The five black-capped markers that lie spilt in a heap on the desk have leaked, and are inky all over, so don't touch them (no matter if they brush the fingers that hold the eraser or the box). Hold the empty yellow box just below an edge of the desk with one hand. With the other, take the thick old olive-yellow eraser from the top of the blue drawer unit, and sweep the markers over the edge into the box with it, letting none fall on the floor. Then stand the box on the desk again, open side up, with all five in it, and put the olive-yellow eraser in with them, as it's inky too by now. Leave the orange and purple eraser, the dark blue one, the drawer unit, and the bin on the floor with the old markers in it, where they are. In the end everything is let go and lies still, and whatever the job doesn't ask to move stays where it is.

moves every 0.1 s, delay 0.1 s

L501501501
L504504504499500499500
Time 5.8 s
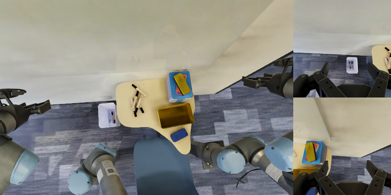C577 R607653308493586550599499514087 L386655281491587548599503512087

L509509509498500498500
L515514515497500496500
L522519520496500496500
L528523524496500495500
L536528526495499496500
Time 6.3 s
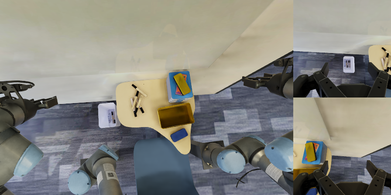C577 R607653308493586550599499514087 L394661288496590544599499512087

L544532528494499496500
L553536529493499496500
L561539528493499497500
L569542525493499498500
L578545520494499499500
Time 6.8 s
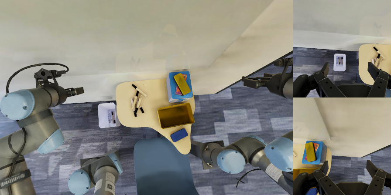C577 R607653308493586550599499514087 L418677301500594535599495514087

L584547514495499500500
L591549506496498501500
L594549498496498502500
L596549489498499502500
L595548480499499503500
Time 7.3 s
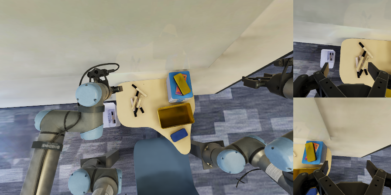C577 R607653308493586550599499514087 L458698303498596528599497517087

L592548471501499503500
L587546464501499503500
L580543458503499502500
L573540455503499502500
L563536454504499501500
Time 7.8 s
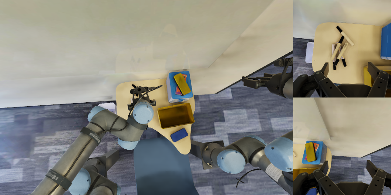C577 R607653308493586550599499514087 L497718287493595531598501518087

L554532455504500501500
L544527459504500500500
L534522465
L524516474502500500500
L514510483
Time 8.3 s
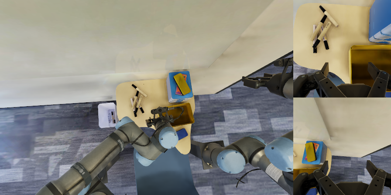C577 R607653308493586550599499514087 L516729270493593536598500518087

L506505492
L501502498
hold
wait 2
R494505505
R476519516499497500500
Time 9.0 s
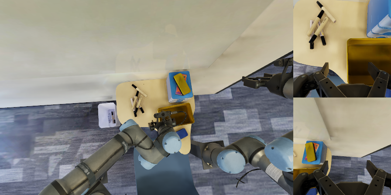C577 R607653308493586550599499514087 L517731268493593537598500518087

R450541529499493500500
R426562535498489500500
R410577530498487500500
R404584519498486500500
R407586505498487499500
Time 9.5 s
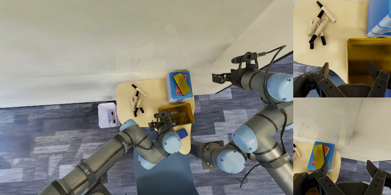C577 R575680321485587547596500530087 L517731268493593537598500518087

R420578494498488499500
R439563488498490499500
R462541489499493500500
R483519494
R496505498
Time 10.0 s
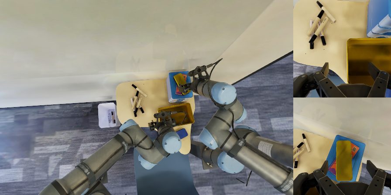C577 R550705317480588543591500542087 L517731268493593537598500518087

hold
hold
hold
R500506501500500500486 L501506499500500500460
R499512502500500500486 L501512499500500500460
R499517503500500500487 L502516499500500500460
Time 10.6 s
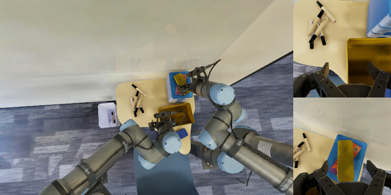C577 R550706318480588543591500542074 L517733268493593537598500518071

R499517502 L502516499500500500467
R499516502 L502516499500500500481
R499516502 L502517499500501500492
R498517503 L502517499
R499517502 L502516499
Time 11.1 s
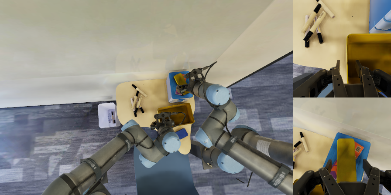C577 R549713319480588543591500542074 L518740267493593537598500518038

R499513502 L502513499500500500494
R500510501 L502510499500500500494
R500506501 L501505499500500500494
R500504500 L500502500
R500501500500500499460 L500500500500500500468
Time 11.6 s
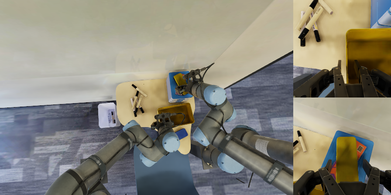C577 R549717319480588543591500542074 L519744267493593537598501518032

R500501500500500499460 L500500500500500500468
R500501500500500500460 L500500500500500500469
R499500500500500500460 L500500500500500500484
R499500500500500500460 L500500500500500500495
R500500500500500500460 L500500500500500500495
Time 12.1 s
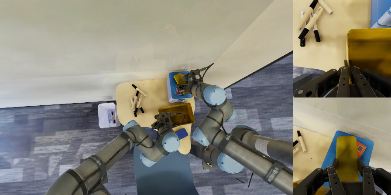C577 R549718319480588543591500542050 L519744267493593537598500518004

R500499501500500500460 L500500500500500500495
R500500500
R500500500
hold
hold
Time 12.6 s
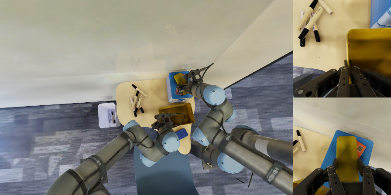C577 R549718319481588543591500542050 L519744267493593537598500518004

R499495500 L500494500
R499490500 L500488500
R497486499 L500483500
R494487499 L501481501
R491488497500498501490 L501481501
R489490497 L502480501
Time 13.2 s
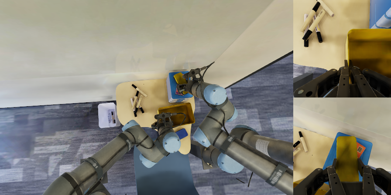C577 R548713319480588543590500543050 L518738267493593536598501518004

R489490496500497500490 L502481501
R488491497 L502481502
R489491497500497500490 L500482501500503499496
R489491496 L498481501500507499496
R489491496500497500490 L494483501500514499496
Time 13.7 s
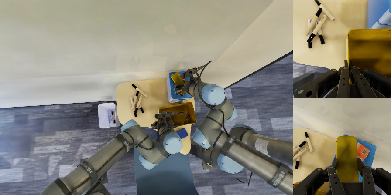C577 R543709317478588541589500546050 L518731267494593537599501514004

R489490496 L491486501501518500496
R489491497500497500490 L489488501501522499496
R489491496 L489488501501522499496
R488491496500497501490 L489489501500523499496
R488491496 L489489501500523500496
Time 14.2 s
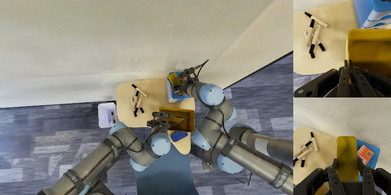C577 R538705315477588541587500549050 L513726267506593537598500482004

R489490497500498500490 L489489501500523500496
R489491496500498500490 L489489501500522499496
R489490496500497500490 L489489501501522499496
R489491496 L489488501501523499496
R489490496500497500490 L489488501501523500496
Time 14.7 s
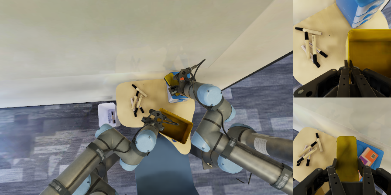C577 R533701314476588540585500552050 L508722267519593532586500449004

R489491496 L489489501500523500496
R489491497500497500490 L489490500500523500496
R488491496 L488489500500523499496
R489491497500497500490 L488489500500523499496
R488492496 L488489501500522500496
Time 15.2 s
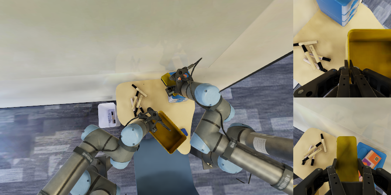C577 R528697312474588539583500555050 L503718267529593523562500422004

R489492497500497500490 L489489500501522500496
R488492496 L489487501501522500496
R489491496500497500490 L489488501501523499496
R489492496 L489488502500523499496
R489492496500498500490 L488488501501523499496
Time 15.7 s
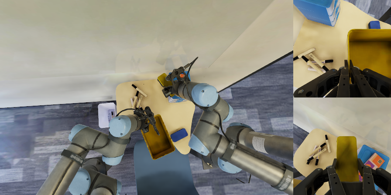C577 R524694310473588538581500558050 L497714267535593511531500405004

R489492496500498500490 L488487501501523500496
R492494498 L493491501501515500496
R496498499 L498494502500506500496
L501498501
L500498501
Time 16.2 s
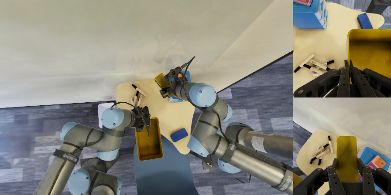C577 R521691309472588538580500560050 L495711267537593504512499401004

hold
hold
hold
L500498501
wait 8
L496502505
L485507516
L467515532500500501496
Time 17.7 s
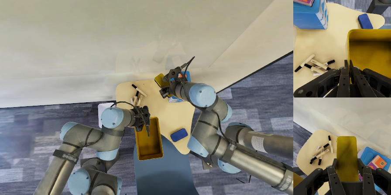C577 R521692309472588538580500560050 L493711269537593504512500401004

L449522546
L431529553500500502496
L417532554
L406534550
L401535542
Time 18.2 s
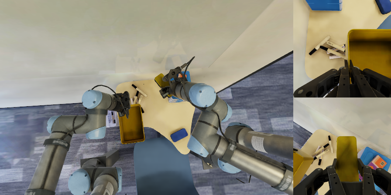C577 R521692309472588538580500560050 L462723291535594505512501401004

L402534532
L408531521499500499496
L420527512
L437521505500500498496
L460514501
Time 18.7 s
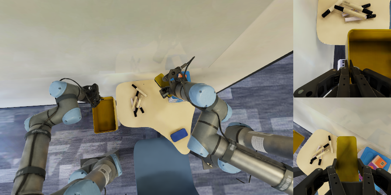C577 R521692309472588538580500560050 L423736301536593504512500401004

L482506500
L497503499
L501502499
L501502499
hold
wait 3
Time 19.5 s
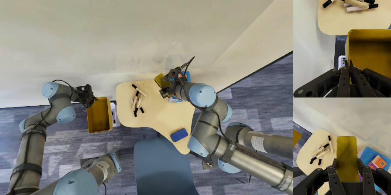C577 R521692309472588538580500560050 L418738301537593505512500401004

L499506502
L498521508
L498542516
L499561520
L502573519500501500496
L504577515
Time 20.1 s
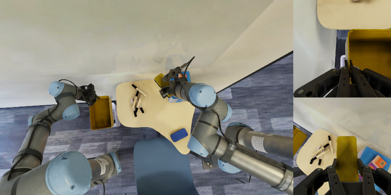C577 R521692309472588538580500560050 L418757307537593505512500401004

L507572510
L507559504499501499496
L506539501
L503518500
L501504502
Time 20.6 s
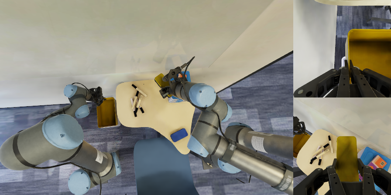C577 R521692309472588538580500560050 L420781309537593503510499401004

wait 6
R498504502
R490515505
R481532510
R474550514
R471563516
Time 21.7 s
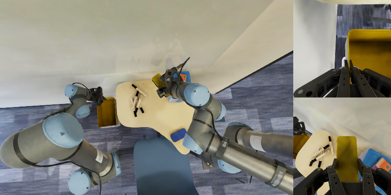C577 R515701312472588537580500560050 L420780310538593504510500401004

R472572516
R476577514
R482578510
R488574507
R493563504
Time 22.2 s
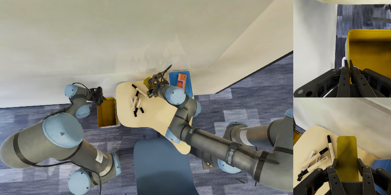C577 R505734318472588537580500560050 L420780310538593504510500401004

R497550502
R500531501
R501514500
R500503501
hold
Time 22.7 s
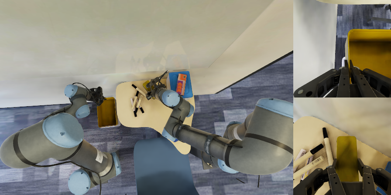C577 R504748318472588537580500560050 L420780310538593504510500401004

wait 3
R500506500 L505500501
R501512500 L511500502
R501517500 L516500502
R501517500 L516500502
R497514498 L516500502
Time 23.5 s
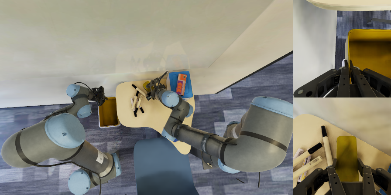C577 R504753318472588538580500560050 L425780311537593504510500401004

R495511496 L516501502
R490506492 L511500502
R488503491 L505500501
R486500490
R486501490500501500490
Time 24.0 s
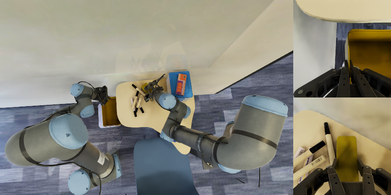C577 R500756315472588538580500560050 L429780311538593503510500401004

R486500490
R486501490
R486500491500502500490
R486500490500503500490
R486500490500504500490
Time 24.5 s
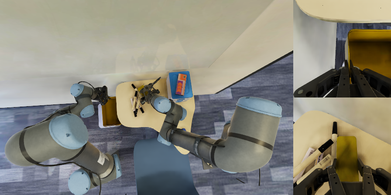C577 R494756311473588538582500557050 L429780311538593503510500401004

R487500490500503500490
R486500490500504500490
R486500490500505500490
R486500490500506500490
R487500490500506500490
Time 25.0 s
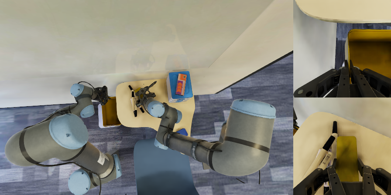C577 R488756307476588540586500552050 L429780311538593503510500401004

R487500490500506500490
R486500490500506500490
R486500490500505500490
R486500490500505500490
R487500490500505500490
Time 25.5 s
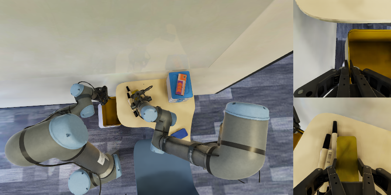C577 R482756303479588542590500544050 L429780311538593503510500401004

R487500491500506500490
R488500492500505500490
R488500493500505500490
R489500493500504500490
R490500494500504500490
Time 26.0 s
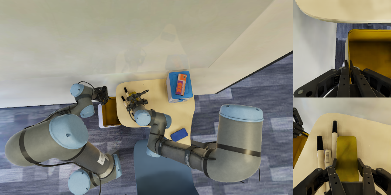C577 R477756299483588544593500537050 L429780311538593503510500401004

R492501494500503500490
R493500495500503500490
R493500495
R493500496500502500490
R494501496500502500490
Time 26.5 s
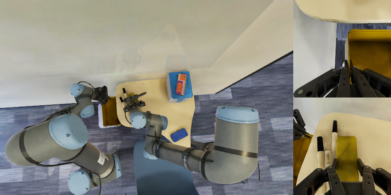C577 R473756297485588544594500533050 L429780311538593503510500401004

R495500496
R496500496500502500490
R496500497
R496500497500502500490
R497500498
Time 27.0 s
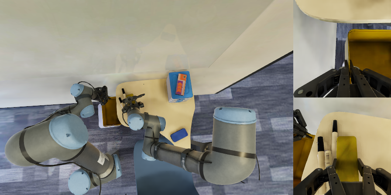C577 R472756296486588545595500530050 L429780311538593503510500401004

R497500498
R497500499500501500490
R497500498
R497500498
R498500498500501500490
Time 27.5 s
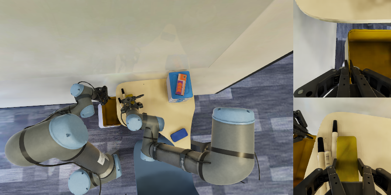C577 R470756295487588545596500529050 L429780311538593503510500401004

R497500498
R497500498
R497500498500501500490
R498500498
R497500498
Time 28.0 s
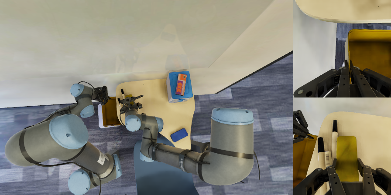C577 R469756295487588545596500527050 L429780311538593503510500401004

R497500498500501500490
R497500498
R499500498
hold
hold
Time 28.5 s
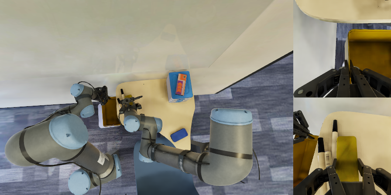C577 R469756294488588545597500526050 L429780311538593503510500401004

hold
R494500498500502500490 L499500504
R489500496500504500490 L499500508
R484500495500505500490 L499500508
R484500495500505500490 L500501503
R484500495500505500490
R485500496500505500490
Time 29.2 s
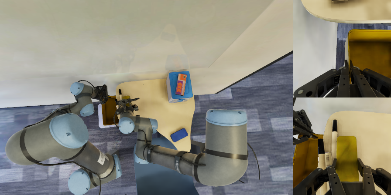C577 R463755292491588546598500519050 L429780313537593504510500401004

R485500496
R484500496
R483500496
R484500496
R485500497
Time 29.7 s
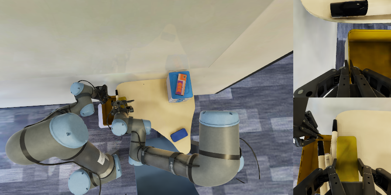C577 R456755291492588546599500517050 L429780313537593503510500401004

R486500496
R487500497
R490500497
R494497499
R498494499
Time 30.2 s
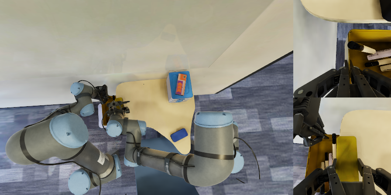C577 R451755290492588546599500517050 L429780313538593503510500401004

R499491500
R499490500
R499491500
R499492500
R499492500
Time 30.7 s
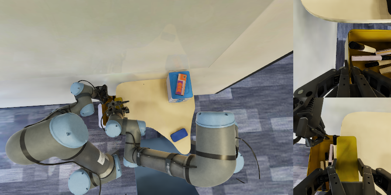C577 R451753289493588546599499517050 L429780313538593503510500401004

R499492500
R499493500
R499493500
R499494500
R499494500
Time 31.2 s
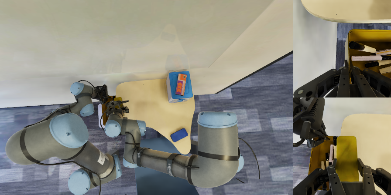C577 R451750289493588546599499517050 L429780313538593503510500401004

R499495500
R499495500
R499495500
R499495500
R499495500
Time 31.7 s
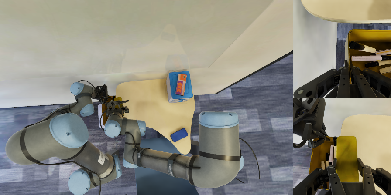C577 R451749289493588546599499517050 L429780313538593503510500401004

R499495500
R499495500
R499495500
R499495500
R499495500
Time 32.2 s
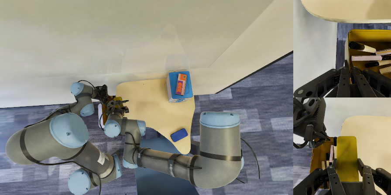C577 R451748289493588546599499517050 L429780313538593503510500401004

R499496500
R499497500
R499497500
R499497500
hold
hold
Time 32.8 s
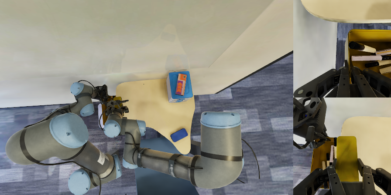C577 R451747289492588546599500517050 L429780313538593503510500401004

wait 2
R506491496
R523471485500501500490
R546448472500503500490
R563438466500504500490
R564444470500504500490
R549464480
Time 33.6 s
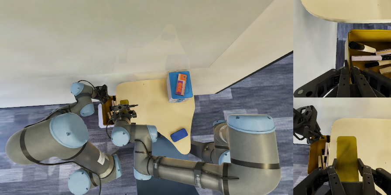C577 R470727279494588546599500513050 L429780313538593503510500401004

R525484491
R507497497
R500502500
hold
hold
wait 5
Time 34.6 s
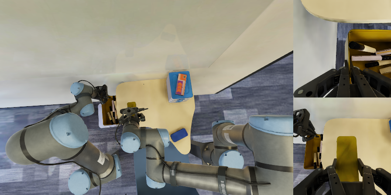C577 R476723276495588546599500512050 L429780313538593503510500401004

L492500497
L477500491
L470500488
L480500491
L494500497
hold
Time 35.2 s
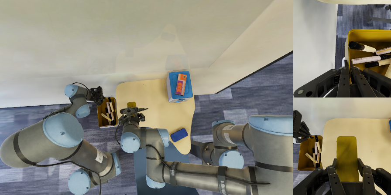C577 R476723276495588546599500512050 L421781310538593504510500401004

hold
hold
hold
L500494500
L499478502
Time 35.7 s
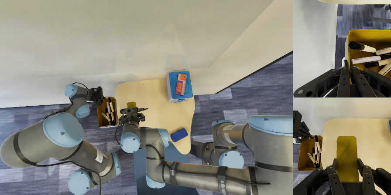C577 R476723276495588546599500512050 L421780310538593503510500401004

L497457502
L496437502
L497425497499500500496
L499421492
L501426487498500500496
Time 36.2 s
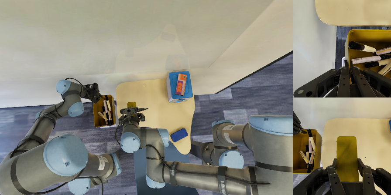C577 R476723276495588546599500512050 L420754309538593502510498401004

L503438485
L502459489
L501481495
L499495500
hold
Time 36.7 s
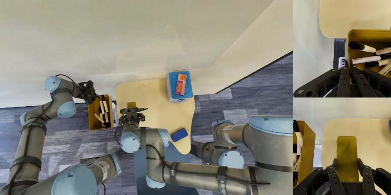C577 R476723276495588546599500512050 L421737305538593501510497401004

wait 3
L509501503
L535503512
L571505520499500501496
L602507522498500500496
L615507514
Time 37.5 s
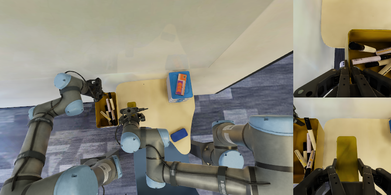C577 R476723276495588546599500512050 L441738311537593500510496401004

L607507504498500499496
L576504498
L537502498
L510501500
hold
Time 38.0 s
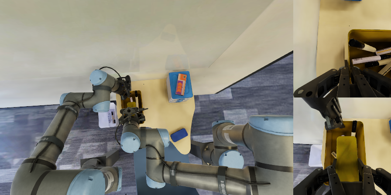C577 R476723276495588546599500512050 L471740311537593499510494401004

hold
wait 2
R500504504 L501505500
R499508508 L500510500
R498512510 L500511499
R497512510 L500509498
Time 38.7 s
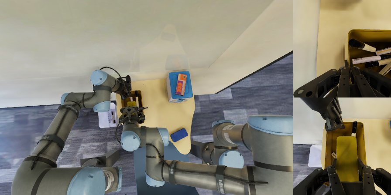C577 R475725279495588547599500512050 L471742312538593499510495401004

R497513509 L500504498
R498513509 L500503498
R499515507 L500501499499500500528
R499515505 L500500499499500500528
R499516503 L500497499499500500528
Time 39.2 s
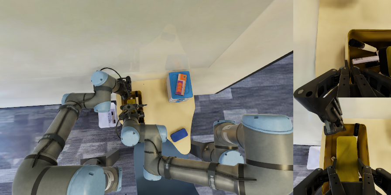C577 R475731282495588547599500512050 L471743312538593498510494401015

R499516502 L500494499500500500516
R500517501 L500488499500500500505
R500517500 L500485500
R500517500 L499483500
R500516500 L499483500
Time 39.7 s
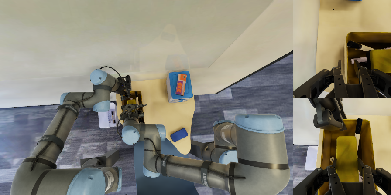C577 R474739283495588547599500512050 L471739312538593498510494401032

R500515500 L499484499
R500510499 L497484499
R500505499 L494485499
R500500499500500500514 L491486498
R500499499500500500509 L490488498
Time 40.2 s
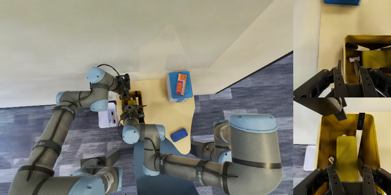C577 R475743283495588547599500512050 L469732311538593498510494401032

R500496499500500500509 L489488497
R499493500 L488489497
R499487500500500501506 L487488497
R498483499500500501508 L487489497
R499481499500500501507 L488488497
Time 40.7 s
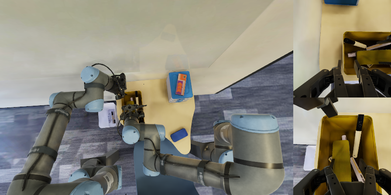C577 R475740283495588547599500512066 L464727310538593498510494401032

R499481499500500500507 L488488497
R500481499500500500506 L488488497
R502482499500500500509 L488489497
R504483498 L488489497
R507484497 L488489497
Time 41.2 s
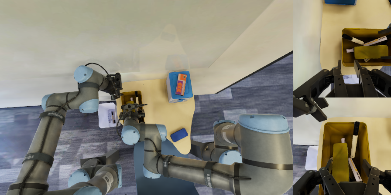C577 R476732283495588547599499512075 L460723308538593498510494401032

R509485497 L487488497
R511486497 L488488497
R511487497 L488488497
R511486496 L488489496
R511487497 L487489496
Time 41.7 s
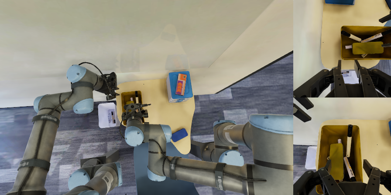C577 R480727282495588547599499512075 L454718307538593498510494401032

R511487497 L487488497
R510487497 L488488497
R510487497 L489489497
R510487497 L489489496
R507491498 L492493498
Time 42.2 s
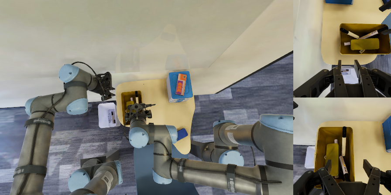C577 R485721281495588547599499512075 L450713306538593498510494401032

R503495498 L495496499
hold
hold
hold
hold
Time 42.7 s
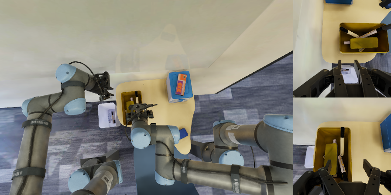C577 R486720281495588547599500512075 L449712306538593498510494401032

hold
hold
hold
hold
hold
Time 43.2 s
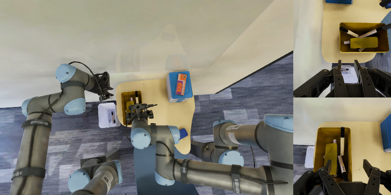C577 R486720281495588547599500512075 L448712306538593498510494401032

hold
hold
hold
hold
hold
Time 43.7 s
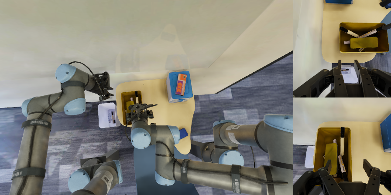C577 R486720281495588547599500512075 L448712306538593498510494401032

done
